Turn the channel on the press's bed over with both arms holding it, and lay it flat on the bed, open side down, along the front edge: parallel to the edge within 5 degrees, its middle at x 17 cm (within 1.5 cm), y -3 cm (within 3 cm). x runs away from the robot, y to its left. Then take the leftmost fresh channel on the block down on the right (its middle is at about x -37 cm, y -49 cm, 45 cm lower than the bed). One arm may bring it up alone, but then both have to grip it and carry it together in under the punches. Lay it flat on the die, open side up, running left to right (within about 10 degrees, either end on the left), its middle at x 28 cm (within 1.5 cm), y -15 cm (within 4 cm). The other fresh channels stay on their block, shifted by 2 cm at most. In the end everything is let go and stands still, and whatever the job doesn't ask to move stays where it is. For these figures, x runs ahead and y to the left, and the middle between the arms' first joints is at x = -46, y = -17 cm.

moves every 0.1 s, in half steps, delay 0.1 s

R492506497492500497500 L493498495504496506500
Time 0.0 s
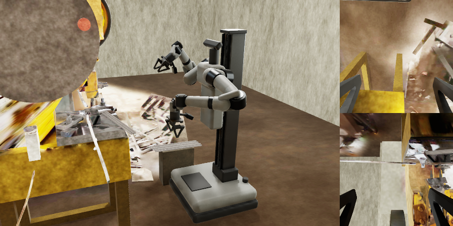C520 R479598741425560474534501406089e546620807 L510670638497600500536501407089e588605601

R483514494488500493500 L489496494510494508500
R466530488473498488492 L478494479517488517495
R454542481461496484492 L469492474525482526495
R436556477447498476486 L458490453533474533492e524408498
R425558473436498472491e509534493 L453490447539472540494
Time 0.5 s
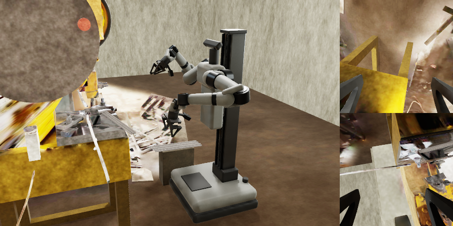C520 R469607737434560455534471411076e546625806 L500665633474595518543528414082e591597601

R423564466432496471486e505524498 L444482431539468544491
R421568467433496469491 L445482435541468545494
R428564446440496472489 L438482437543466546491
R436546432445498476494 L438482441544466548494
R450528405452496480495 L434478442545466551491
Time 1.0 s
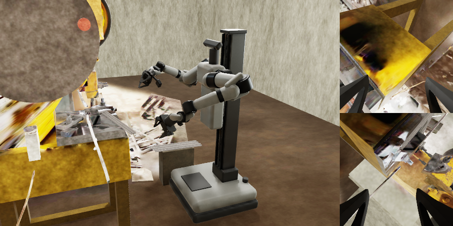C520 R450623724450538422522419446055e541628805 L482656615430563534540574446066e592591602

R454522394457496484500 L435480444548468549494
R464514378462496486500 L437480445548468549491
R470508368466496488500e380402478 L436474447547468551494
R472496366469494493500e408514437 L446478457540474542493
R461488356460498492500e430600395 L454480464532478535500e477620545
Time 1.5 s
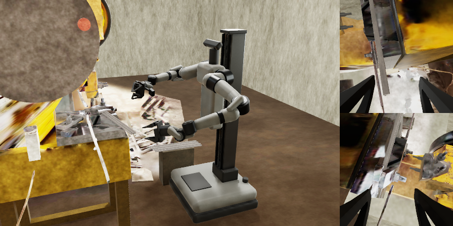C520 R441631699456520413507404474053e523621801 L467652600405515526513599489053e591617604

R467486352457496491500e444622379 L467480479521486525500e481594540
R482480363461494490500e457598384 L479494488515490516500
R485474420475496497500 L494510500509498505500
R488488457487498500500 L499508502
R497498478494500498500 Le502528518
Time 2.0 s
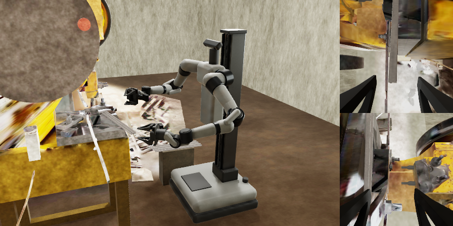C520 R434631675457501410500400498053e514637783 L462648596402500519500600499051e588633610

R505500487 Le503528516
R504498495 L501508503
R504498495 L504516508
R501498496
R503498497 L501496498
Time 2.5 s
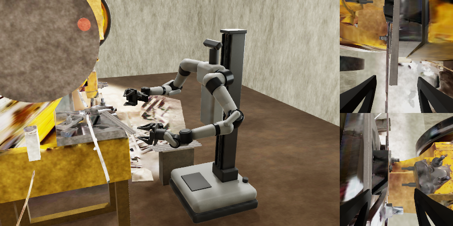C520 R434631674457501410500400500053e513637781 L462648596402500520500600500051e588635612

R503498497
R503500497
hold
hold
hold
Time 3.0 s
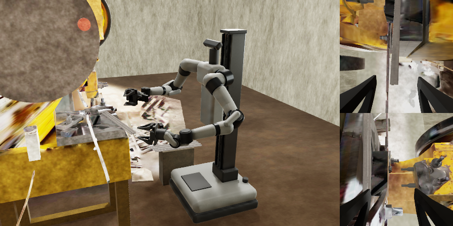C520 R435631673457500410500400500053e513638781 L462648596402499520499600500051e587636612

hold
L490500503
L481500506
L462496510
L446492514e454526521
L454490511e458528523
L468490512
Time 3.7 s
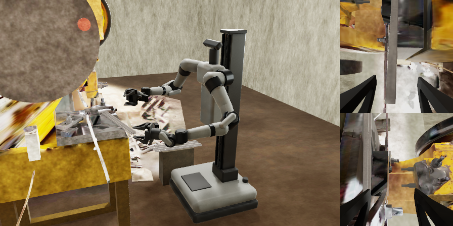C520 R435631673457500410500400500053e513638781 L454648600402499520499600500051e582639614

L484496503500498500460
L494498500498498499460
L498504499498500499465
L498502499498500499485
L499502502500500500490
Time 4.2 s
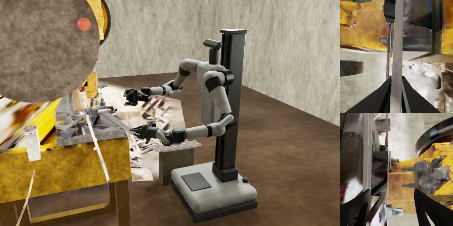C520 R435631673457500410500400500053e513638781 L452647599402499519499600500011e579640616

L499502502500500500490
L499502502500500500490
L501500496
L505500491
L513496481
L519492473
L520484469e508502501
L518474468e508504501
L511456483
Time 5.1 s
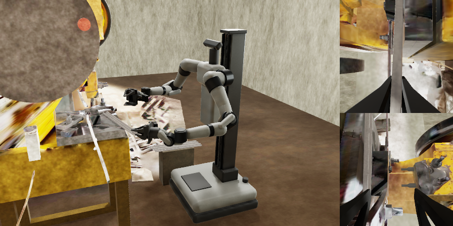C520 R435631673457500410500400500053e513638781 L456645593402501518501600498011e580639615

L507440494
L503422497501502503490
L501418492501502504490
L502432494501512504490
L503448491499518504490
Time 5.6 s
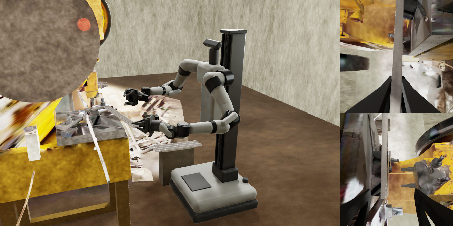C520 R435631673457500410500400500053e513638781 L457632594403501523501600500011e581635612

L505466485499522502490
L505474487501528503490
L503474492502522505490
L499466491499512508490
L499470502501508509490
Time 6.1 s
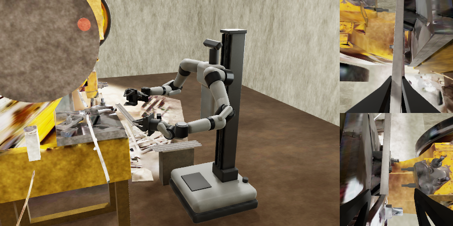C520 R435631673457500410500400500053e513638781 L458630590408503540502600498011e574627608

L498480499502502505490
L499488502
L500486500
L501486498
L500490500
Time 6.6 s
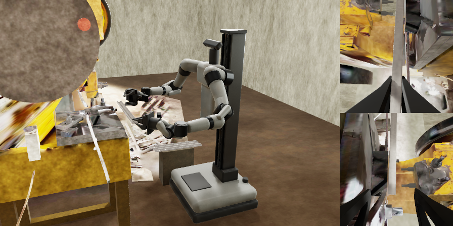C520 R435631673457500410500400500053e513638781 L458629591409502541502600499011e572626608

L500492500
L500494500
L500494500
hold
hold
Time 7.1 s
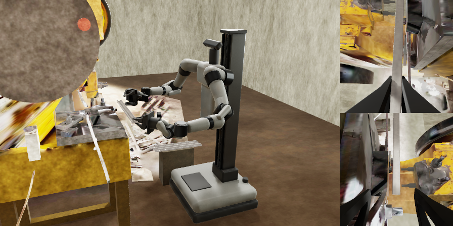C520 R435631673457500410500400500053e513638780 L458628591409501541501600499011e572626608

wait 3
R495498490500500500495
R493496478500500500495
R487492461
R481490448
R485488454
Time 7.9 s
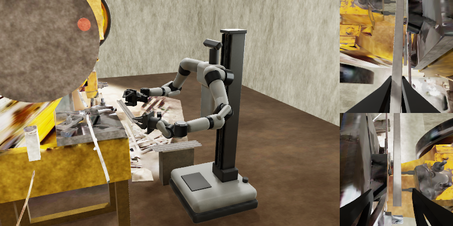C520 R433631666458501409499400500048e511639776 L458628591409501541501600499011e572626608

R488488468
R490494488499500502460
R494500498502500501460
R497502501502500501468
R497500501500500500489
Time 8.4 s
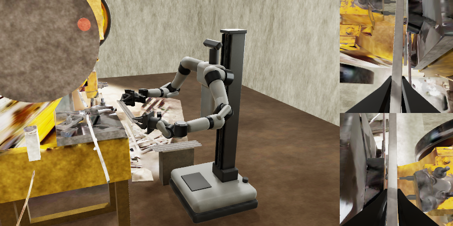C520 R431629662458500409500400501011e508639771 L458628591409501541501600500011e572626608

R499500502502500501490
R500500500502500501490
R500500500500500500490
R502500505502494494504 L502500507502506494504
R506498513503490491500 L506500513503510491500
R512498526507480481500 L511494528507522481500
R517498536510472474500 L516494538511530474490
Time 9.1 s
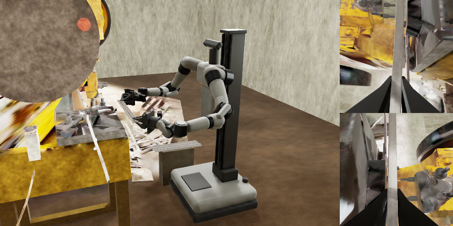C520 R433629664465505407492400498011e507636773 L459628593412505548508600504011e569621607

R520494545509464463500 L520488545516536468490
R523490553508460456500e483452524 L522484551520540463504
R522486555504464455500e484456515 L522476551524540464490
R521486552500466453500 L517472547527538467500
R519486554499466451500 L517478547529534466504
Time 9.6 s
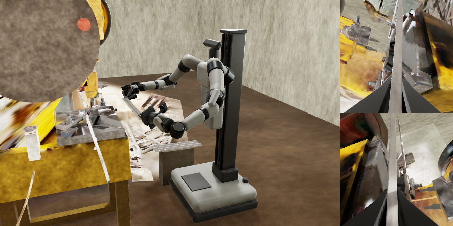C520 R440627676503515401457411485011e503625779 L465626606438517576542589515011e561607607

R516492555500470449500 L525492549538536461500e518530498
R518498549500474449500 L524498545540530459490e525526494
R522498544496474447500 L523504536540522459490
R517500540497478445500 L523506532540520459504
R512500538497482444500 L519500528540518461500
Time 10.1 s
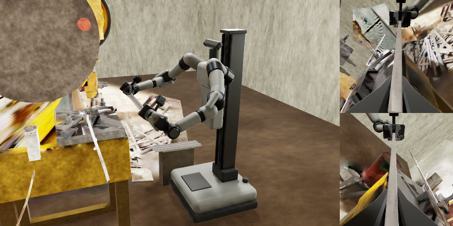C520 R444625687532502405425440473011e501619780 L470624619464502593576560527011e562609607

R511500534495486443500e515510516 L516500521539512459490
R510502531496488441500e518512520 L513504517539510459490
R508506524495492438500 L510506508539506459504e528506493
R505504521496494441500 L507508505539504457500e528508493
R502504513496498441500 L507514494540502455490
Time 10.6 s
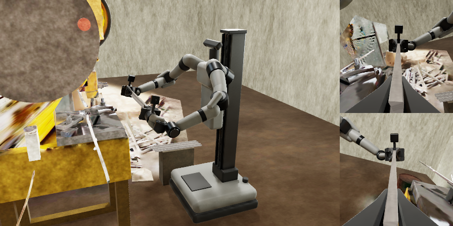C520 R446624693537480409407484466011e504620783 L471622625471479593593518533011e567608605

R498506510496500441500 L504518489538500454490
R490508503496504441500 L498516482537496456504
R486510497496506441500 L495514479537496458490
R483510489496508441500e514514509 L491514471537492458500
R481512487494510440500e514518509 L491516467537490456490e523502496
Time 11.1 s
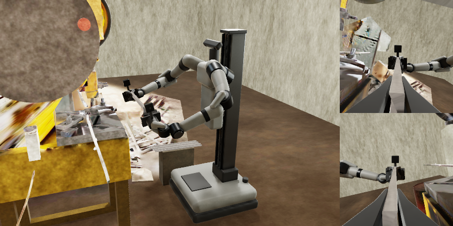C520 R445626691520462410411532467011e506619786 L469625623457462582589468532011e571607604

R480512480494514440500 L489516460539488457490e523504496
R477514475496516441500 L487520453539486459490
R472518471496520441500 L485524448537484458490
R469518467496522441500 L482522444535480457490
R468518460495524443500 L480520437534476459504
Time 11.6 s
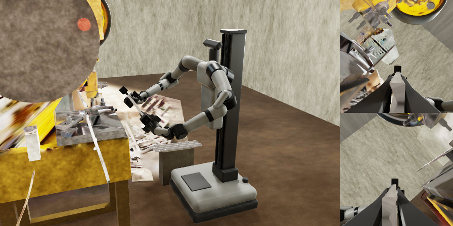C520 R440629683489457411432569476011e508623786 L465629615435458563568431524011e575606604

R467518456497526444500e509542482 L478516432532476460500
R464518453498532446500e510550472 L475516429530474460490
R461518454500534447500 L475518429528472459490
R461520450502534448500 L474520426524470458504
R462518446506536449500 L472518424522470457500e538726552
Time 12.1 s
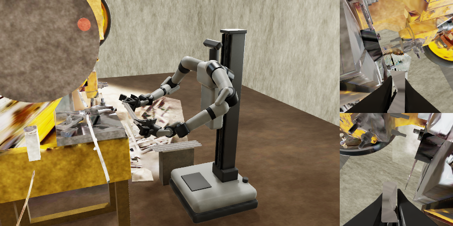C520 R432634670449473418468594489011e509632779 L457634601411474536532406512011e576607604

R466518453508532456500e497550427 L486532427524468458490e509752586
R473522463509526463490e498544429 L501554434526470452490e483718600
R484526473506518472490 L513552447523474461490e477650585
R490520481505512481504 L511540457515480476504e478574554
R488510498505508491531 L501520479507490492490
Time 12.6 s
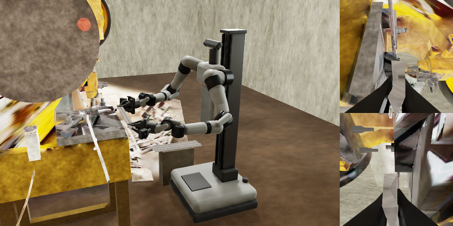C520 R427638659428497431498600498011e507640765 L452637589401499517502400502011e575638615

R487494506500504500530 L499500485502494501490
R494498504500502500520 L500498487
R496502505 L500500494
L500500494
L501500492
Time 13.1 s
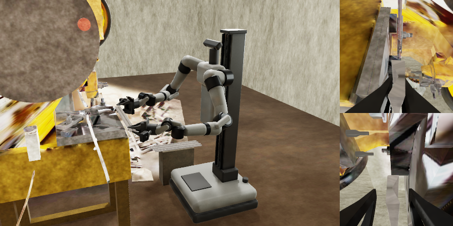C520 R426638659426500433500600500040e507640763 L452639587401501514499400500011e573641617

L502500494
L501498496
hold
hold
hold
hold
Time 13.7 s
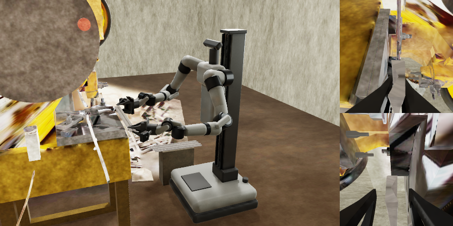C520 R425638660426500433500600500040e507640765 L452639587401500513500400500011e573641617

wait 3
R508500507
R516500514
R537504533500498500508 L492500499
R552514551502500501508 L486500497
R558522562507494509509 L472498496499502502490e459496506
R560528564513486517506 L460496498e446490508
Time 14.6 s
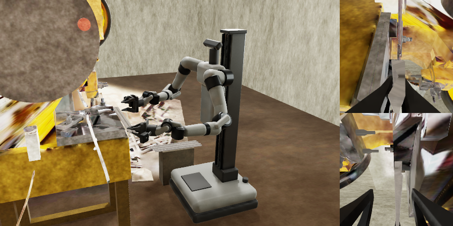C520 R434638668427498432497600500049e511638774 L450640585401501512499400501011e571640617

R547530564522474534505 L457498501
R538532559530464547500 L460496500499504502490
R526536558536458558500 L473510503
R522542557539454563500 L484524509
R517544557541454564500 L495534509e479510516
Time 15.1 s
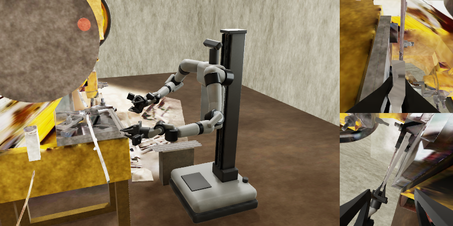C520 R444645682455490411451586515054e515626792 L443642583401499512501400501011e562637618

R516532555538454565500 L497532509e480512518
R517526553538452565500 L497516508
R517530553538452565500 L498508506
R516530555538452565500e499480508 L499504504
R516532555538454565500e499486508 L501504504
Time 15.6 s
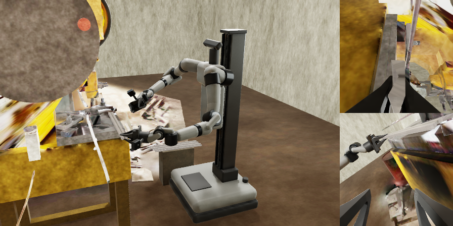C520 R448652695499510401407535505054e514615797 L442647584401499513501400500011e560639620

R516534555537454562500 L500504506501504498535e490506511
R522546557538454559500 L501504504501504498535e487506512
R520544563538456559500 L498508506501502496527
R521546570540456555500 L498510510499502496507
R532572582543460546500 L510506502
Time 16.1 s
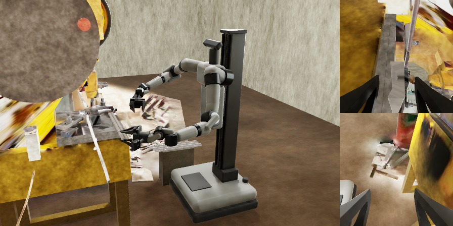C520 R454663709522549415407484467054e515611799 L442647584401499514501400500044e559640622

R538588588543466539500 L522504497
R548602596545468534500 L548506492
R554608596545468529500e522486521 L569510487
R554606596545470529500e523488519 L577512488
R557610595543470528500 L576514490
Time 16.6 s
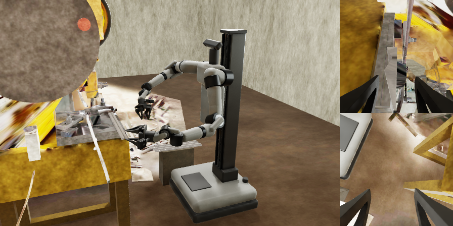C520 R462687733518584449429475434054e518606803 L453646583401498514502400500044e566644622

R566614588540464525500 L556512493e531524515
R563610578533460525500 L539512493e516518514
R567610561524454522500 L519506501
R573614552519450518500 L508500501
R570618542515448516493 L504502499
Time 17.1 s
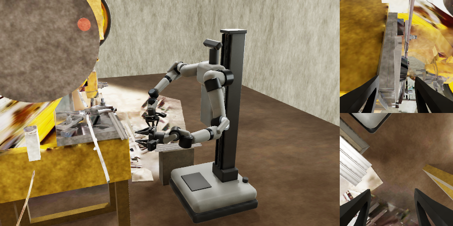C520 R475712751509597478462483409054e523609805 L461647581401499514501400501044e572648624

R569618538514448514493 L504504499
R570618536514448514493 L504504499
R569616532512448515500e567596486 L504504499
R564602528509454512500e566584484 L503502499
R563592525509462510500
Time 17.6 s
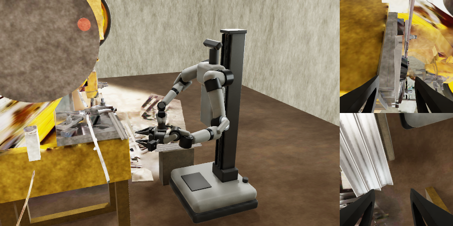C520 R490743763497600496517496402043e534630803 L461647581401499515501400500044e572648624

R548566515506474507500
R532542505503484503500
R510518502501494503500
R501506498
R499502497
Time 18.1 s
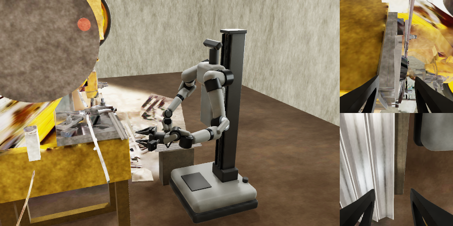C520 R497753766495600499531501405043e540637800 L462647581401499515501400500044e572648624

hold
hold
hold
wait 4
R506504502500500500493
R510506502499500497493
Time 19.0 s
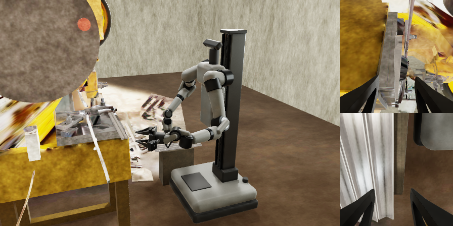C520 R497753766494600499530501405040e540638800 L462647581401499515501400500044e572648624

R521514508502502494488
R530520511503502492491
R527520508502502494491
R523522508502500494500
R514522503
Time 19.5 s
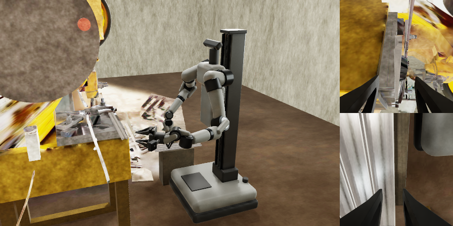C520 R501757767497600500529501404022e541640799 L462647581401499515501400500044e572648624

R511522500
R499514497
R498508499
R500504500501500498478
R502502501501500498478
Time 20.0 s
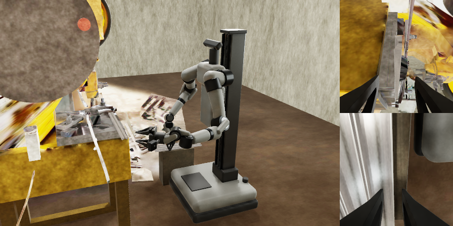C520 R502761768499600500528500404008e541642797 L462647581401499515501400500044e572648624

R503500499500500500492
R506502500
R506500502
R506500502
R506492502
R504482499
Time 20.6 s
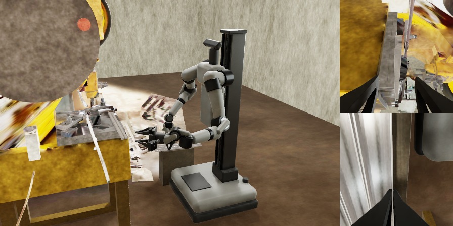C520 R502761767499600500529500404002e541641798 L462647581401499515501400500044e572648624

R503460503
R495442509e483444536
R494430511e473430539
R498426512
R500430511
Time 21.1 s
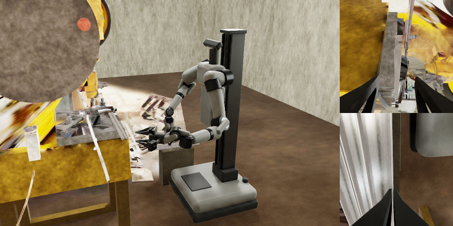C520 R502748766499600499528499404001e538631803 L462647581401499515501400500044e572648624

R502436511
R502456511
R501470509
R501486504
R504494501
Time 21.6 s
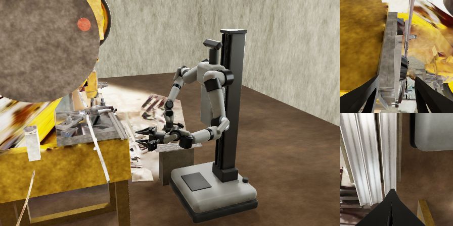C520 R502736767498600500529500404000e530616807 L462647581401499515501400500044e572648624

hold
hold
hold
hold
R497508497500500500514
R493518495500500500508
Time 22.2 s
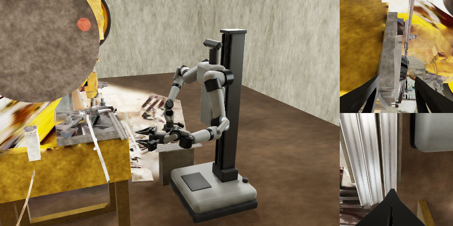C520 R502736767499600500529500404003e531618807 L462647581401499515501400500044e572648624

R488540491499500504518
R481558493500500506511
R487564484496502505522
R485562477494502504516
R479542482496500505514
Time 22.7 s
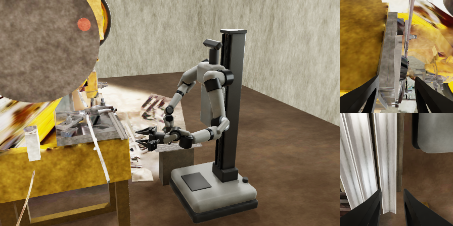C520 R500750766496600500529501404034e539632804 L462647581401499515501400500044e572648624

R482528485497500503507
R490512492
R494504498
hold
hold
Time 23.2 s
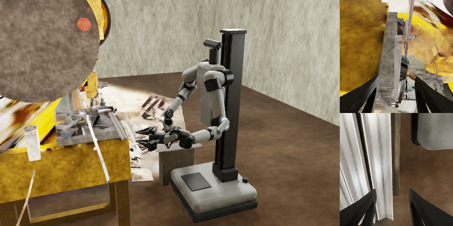C520 R498753764494600498529500404040e541638800 L462647581401499515501400500044e572648624

hold
hold
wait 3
R504504501501500498495
R508506503501500498495
R509508503501500498500
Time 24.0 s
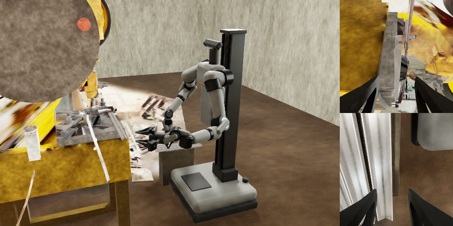C520 R498754764495600499529500404035e541639800 L462647581401499515501400500044e572648624

R508508503
R509508503501502496494
R509508503501502496494
R509508503
R508506503
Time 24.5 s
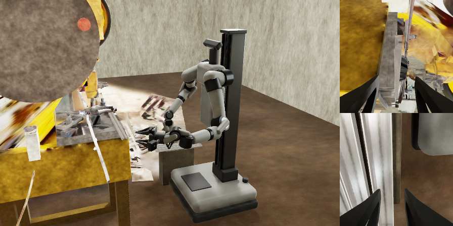C520 R500756765497600499529500404029e541640799 L462647581401499515501400500044e572648624

R509508503501500498494
R511510504501500496494
R514510503
R506506500
R502508501
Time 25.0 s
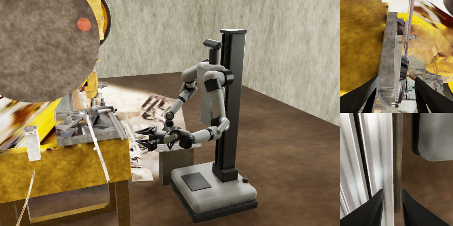C520 R503757766499600500529501404023e542641798 L462647581401499515501400500044e572648624

R504514501
R501512498
R497510497
R495508496
R496506499
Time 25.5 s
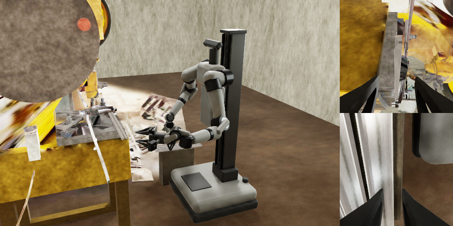C520 R503760766499600501529501404023e542642797 L462647581401499515501400500044e572648624

R498506499
R498504499e486498497
R500500500
R500500500500500500500
hold
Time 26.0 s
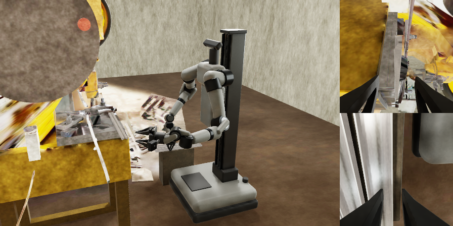C520 R503761766499600500530500405023e541642797 L462647581401499515501400500044e572648624

hold
hold
R504500501
R504500501500500500478
R504502501500500500478
R503500499500500500492
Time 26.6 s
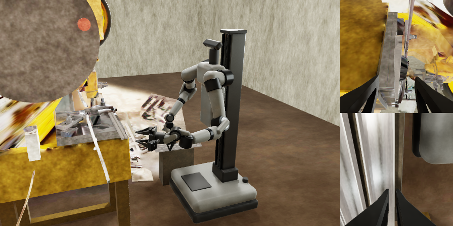C520 R503761766499600500530500405002e540642797 L462647581401499515501400500044e572648624

hold
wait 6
R502492501
R502484501
R496460499
R492444499
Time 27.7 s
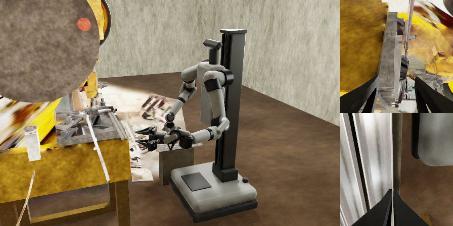C520 R506758765501600500530500405002e539638799 L462647581401499515501400500044e572648624

R485428505
R486420508
R491426507
R491436507
R492454505
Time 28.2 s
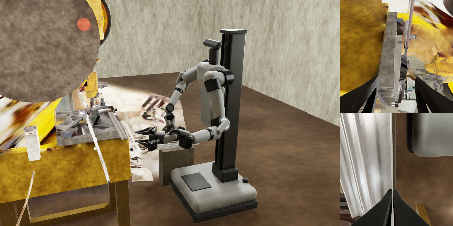C520 R505740765500600500529500404002e534623806 L462647581401499515501400500044e572648624

R490468503
R491484501
R492492497
R491496495
R492496493
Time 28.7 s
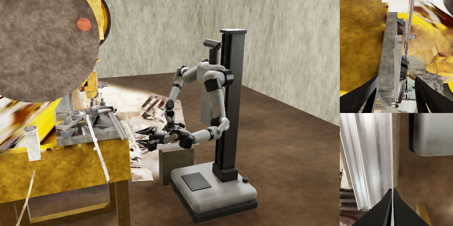C520 R504737766500600501530501405002e530616807 L462647581401499515501400500044e572648624

R491496495
R492496497
R494498498
R496498499
hold
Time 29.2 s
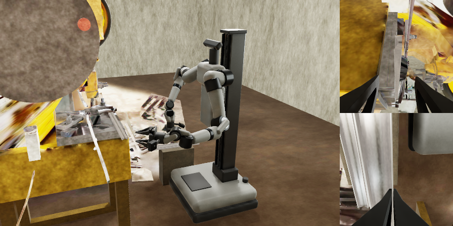C520 R504736766500600501530501405002e529614807 L462647581401499515501400500044e572648624

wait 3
R493492491498506499499 L501498504495504502500
R487482484496510501499 L500496506489508507500
R467460469494518504499 L500490513478518513500
R458444459493524506499 L500482517470526519500
R440422442488532509499 L500472528459536525500
R432410435486538508499 L501470532450544531500
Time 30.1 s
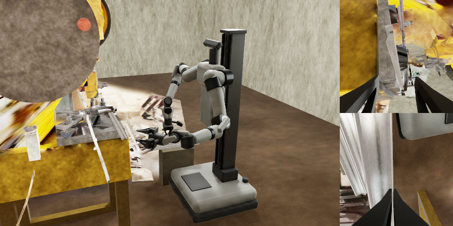C520 R496725755496600492510493401002e525607807 L462645586406491534517404521044e571641618

R425404430486540510499 L503468533445548533500
R424402428486542510499 L505464527443546534500
R428404429486542510499 L505460527442546536500
R429404427486542510499 L504462531442546536500
R429404425486542510499 L502464535443548534500
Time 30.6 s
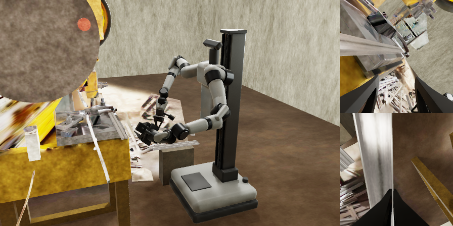C520 R479702738485598484476480405002e520597805 L462640595430493571554429546044e568625609

R429402421484542509499 L502466535445550535500
R428402416482542508499 L498464533445546535500
R427400416481542510499 L496468541443542533500
R428398412479542510499 L496470541440528531500
R427394407479540511499 L494470538436518530500e534460478
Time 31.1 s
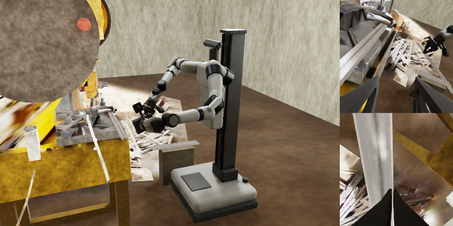C520 R460677719470593481440466428002e517603801 L462632606462524589588481543044e562613607

R425390407479542511499 L492478529430500528500e560448471
R430396406479540511499 L491478520429486525500
R429398408481538510499e433544409 L489474524426480528505
R425394413483538511499e424508398 L489482524428478527505
R422384412485528512499 L491492524431476526505
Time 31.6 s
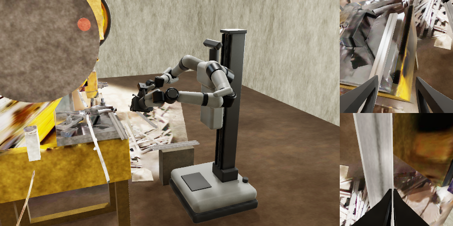C520 R443654699457589483421454460002e505615785 L457622615441560555581536547048e575601602

R422382410487520512499 L492490523429474525500
R431394415493512508499 L490480526430476528500
R439400416497504503499e453438408 L488476527433478527500
R446410427e464432423 L487472523444482524500
R453418436 L487472525456486522500
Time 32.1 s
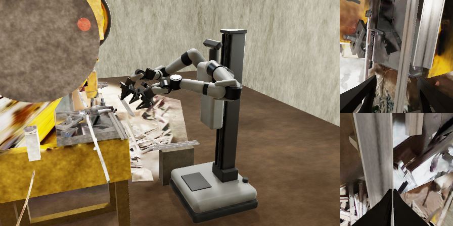C520 R425629681452586484419449472002e492607763 L454619620420561501558576528050e579594601

R470446453 L489480517469490514500
R482466468 L493484514481496510500e483488505
R491484484e496476488 L496488505490498505500e492482504
R496492492e499480497 L498490499
R496492499 L498494493
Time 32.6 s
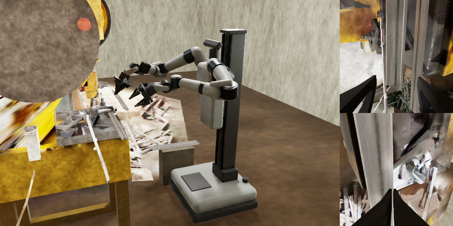C520 R421622673452586482420448471002e489600755 L453617623416554488551584518050e576594602

R495498502
R495498502
R496498501
hold
hold
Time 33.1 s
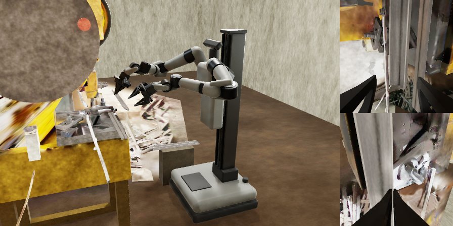C520 R421621673451585482420448471002e489599755 L453616623416553488551584518050e575594602

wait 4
L492506499
L485510499
L470522502
L456532505
L449534507
L449532511e457524514
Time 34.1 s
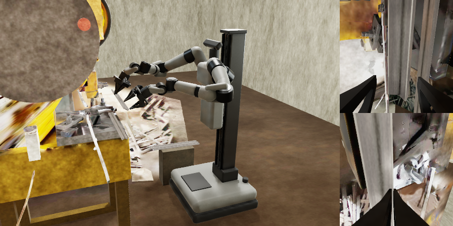C520 R421621673451585482420448471002e489599755 L444622621417553486551584519050e569599604

L462520510e468514512
L474508507
L486498508501502504460
L494498504501502503460
L499500504499502502464
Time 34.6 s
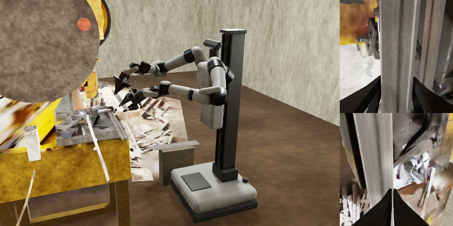C520 R421621673451585482420448471002e489599755 L439625621417554487551584519029e564602605

L499500504499502502471
L499500504499502502471
L499500504499502502471
hold
hold
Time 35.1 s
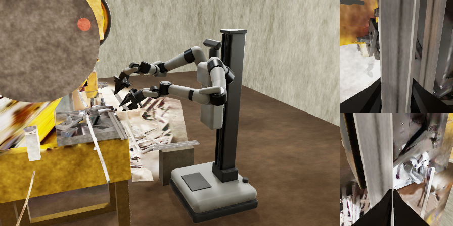C520 R421621673451585482420448471002e489599755 L438625621417554487551584519029e564602605

hold
hold
R502502501500500500514
R502502501500500500513
R500502500500500500510
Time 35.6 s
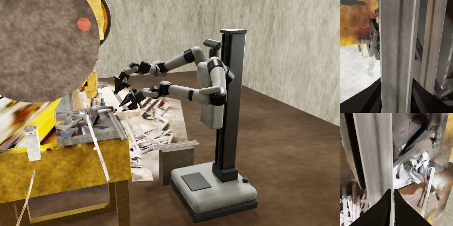C520 R421621673451585482420448471013e489599755 L438625622416553488551584518029e564602605

hold
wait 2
R504494501
R508488503
R512480519496498505507
R515476535491496512507e511488557
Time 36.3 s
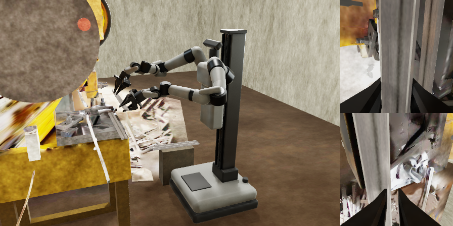C520 R423618674449584481421446471017e491600760 L438626622416554488551584518029e564602605

R507492569482492521519e528522604
R497510597476490530516
R495532613476490532525
R501548609477488528518
R505546580484490520515
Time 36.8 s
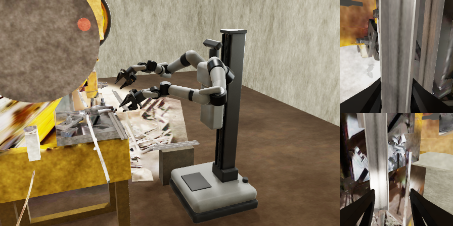C520 R422613694431558457445419480051e500608782 L438626622416554488551584518029e564602605

R505544555492494510507
R510526519495494502500
R504512508
R505506498
R503504497
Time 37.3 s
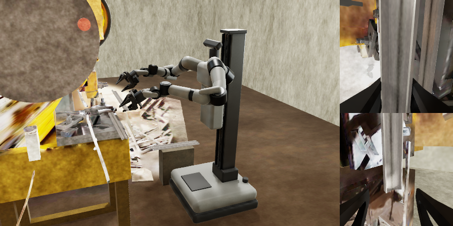C520 R423618701429553453449416482057e509614793 L438626622416554488551584518029e564602605

R503504499
R503502499
hold
hold
hold
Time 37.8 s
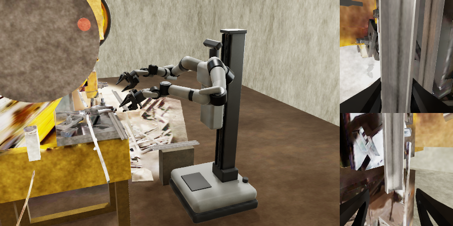C520 R423619701430553453449416482057e508614792 L438626622416554488551584518029e564602605

R495506496
R488508491
R475518482
R460518475
R458516470
R458514470
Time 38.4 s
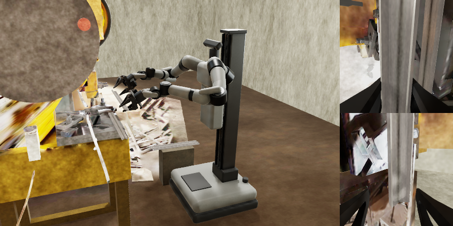C520 R417625697431554453447417482057e506617788 L438626622416554488551584518029e564602605

R468508476
R478502484
R489496490501500503460
R494494493501500503460
R497496497501500503460
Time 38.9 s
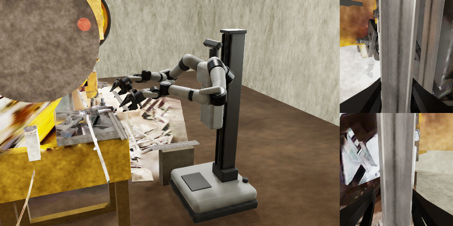C520 R413627694430553453448416482029e504619784 L439626622417554488551584518029e564602605

R497498497500500500472
R497498497500500500472
R499500497500500500472
R493496495502500494490 L493498495502500494490
R488496493504500489490 L488498493506500489490
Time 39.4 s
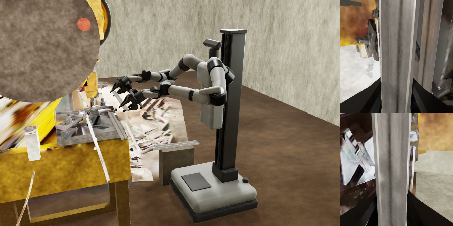C520 R412627693431555453447417481029e502617781 L438626622417555488552583518029e562602606

R473490488509500480490 L472492490509500480490
R463488484513500471490 L461490486514500469490
R452480480516502461490 L447484481516500461490
R445470476518500457490 L442476479520500458490
R449470475514500461490 L446476480518500462490
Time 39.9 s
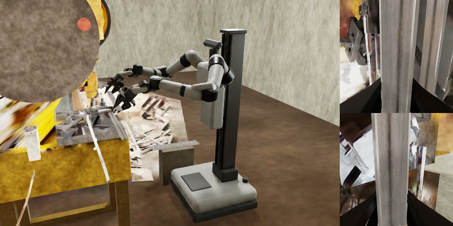C520 R402626690451578462425440472029e494609769 L428626618438578497575561527029e550597612

R458474476512500466490 L452480485514500467490
R473480481509500476490 L467490490509500476490
R484484486505500485490 L479492494505498485490
R493490491502498494490 L490494498505498493490
R500492494 L497496497
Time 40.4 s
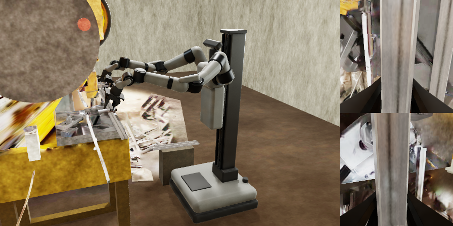C520 R395623687467589468415457469029e488597752 L421624615454589504585543531029e535591622

R503496497
R504498495 L501500496
R504498495 L501500496
R504496495 L499500496
R504498495 L499500496
R501498496 L501500496
R501498496 L501498496
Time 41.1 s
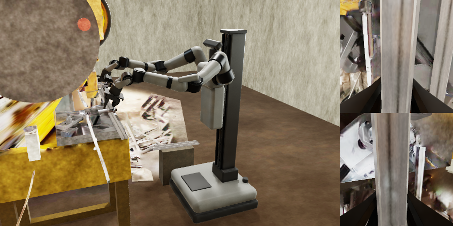C520 R395623687467589469415458469029e488597751 L421624615455589504585542532029e534590623

R501498496 L499498496
R501498496
R501500496
R492500493499498502490 L492500493499498504490
R481502489496498505490 L483500489495498507490
R466512481494498511490 L467508486493498512490
R456520480493498514490 L459518483492498516490
R463536484495498515490 L464536487494498517490
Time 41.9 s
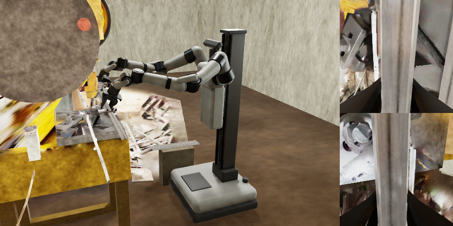C520 R388624684461585464419450469029e487598747 L415624613448585500581549531029e532592625

R473548488495500515490 L471548492494500517490
R476554491495500513490 L474550490494500517490
R478556490494500511490 L473550492495500515490
R477542492495500509490 L470538493496500511490
R476528491496500505490 L471526492495500507490
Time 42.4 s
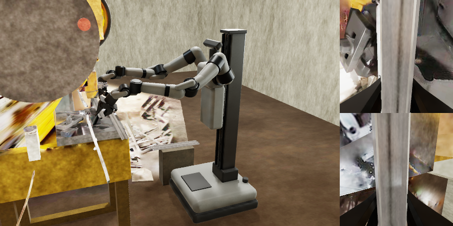C520 R382633682451578461426439471029e487601742 L409634610438579497574560529029e530597627

R481520493 L479516494498500506490
R490512492499500504490 L487510500
R496508494e500506494 L492504499
R497510501 L496506501
R499510502 L497506501
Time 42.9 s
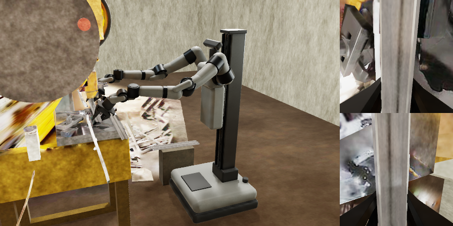C520 R379637680449576460428437472029e487600737 L406638609436577496573562529029e526598632

R499508502
R499508502
R499508502
R500506500
R502506501
R502506501
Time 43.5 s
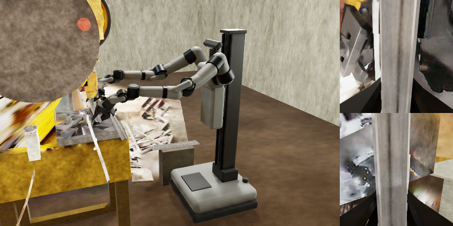C520 R379637680449576460428437472029e487600737 L406638609436577496573562529029e526598632

R499504504
R501504504
hold
R501504503
R502504501
R500502500
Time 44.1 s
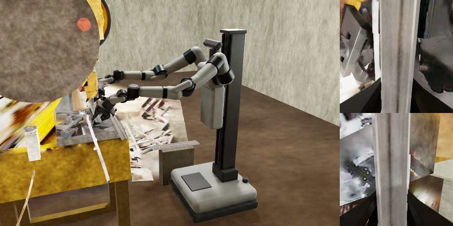C520 R379637680449576460428436472029e487601737 L406638609436576496573563529029e526598632

R500502500501500498521 L499500502500500500521
R499502502501502498521 L499500502500500500521
R500500500500500500519 L501502503500500500518
R498492499 L502504501
R497494501 L502500501
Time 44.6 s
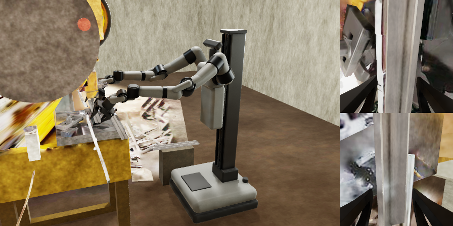C520 R379638680449576460428437472049e487601737 L405637609435576495572564529048e526598632

R497496501
hold
R502492505 L506498500
R505488508 L510490502
R513476516 L522478499
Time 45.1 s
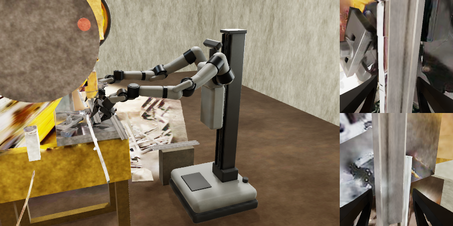C520 R380636680449576459429436471049e488602740 L405635610434575496571564528048e528598629

R521472525 L534474495
R532466535 L548466492
R539462544 L558462492
R552464549 L572462496
R561466554 L582464498
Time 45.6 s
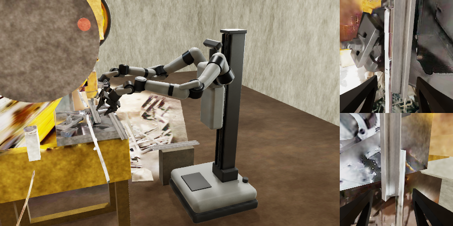C520 R389625686448575459429436472049e489605755 L417624612434575496571565528048e539597619

R550480544 L568478495
R533490533e513512541 L548488490
R517502517e506514517 L526504493
R506504507 L510508502
R497502508 L504510501
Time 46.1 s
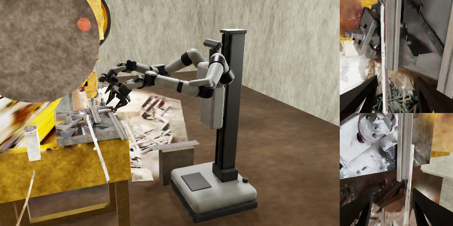C520 R397622691450576459428437471049e492607766 L426619611434575495571565528048e549594612

R497500508 L503510503
R497498508 L504508501
R497498508 L504508501
R498498506 L502506501
L502504501
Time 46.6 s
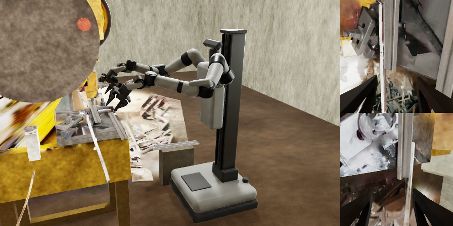C520 R397622692449576459428437472049e492607767 L427620611434575495571564529048e549595612

hold
hold
hold
hold
hold
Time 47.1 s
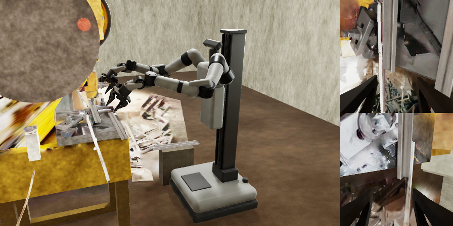C520 R397621692449576459428437472049e492607767 L427621611435575495571564529048e549595612

hold
hold
hold
hold
hold
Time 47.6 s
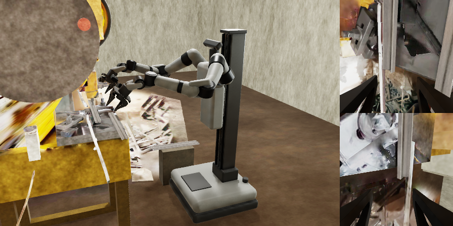C520 R397621692449576459428437472049e492607767 L427621611435575495571564529048e549595612

hold
hold
hold
hold
hold
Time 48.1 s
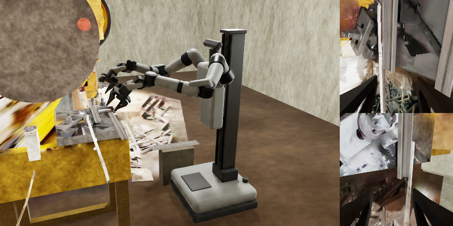C520 R397621692449576459428437472049e492607767 L427621611435575495571564529048e549595612

done
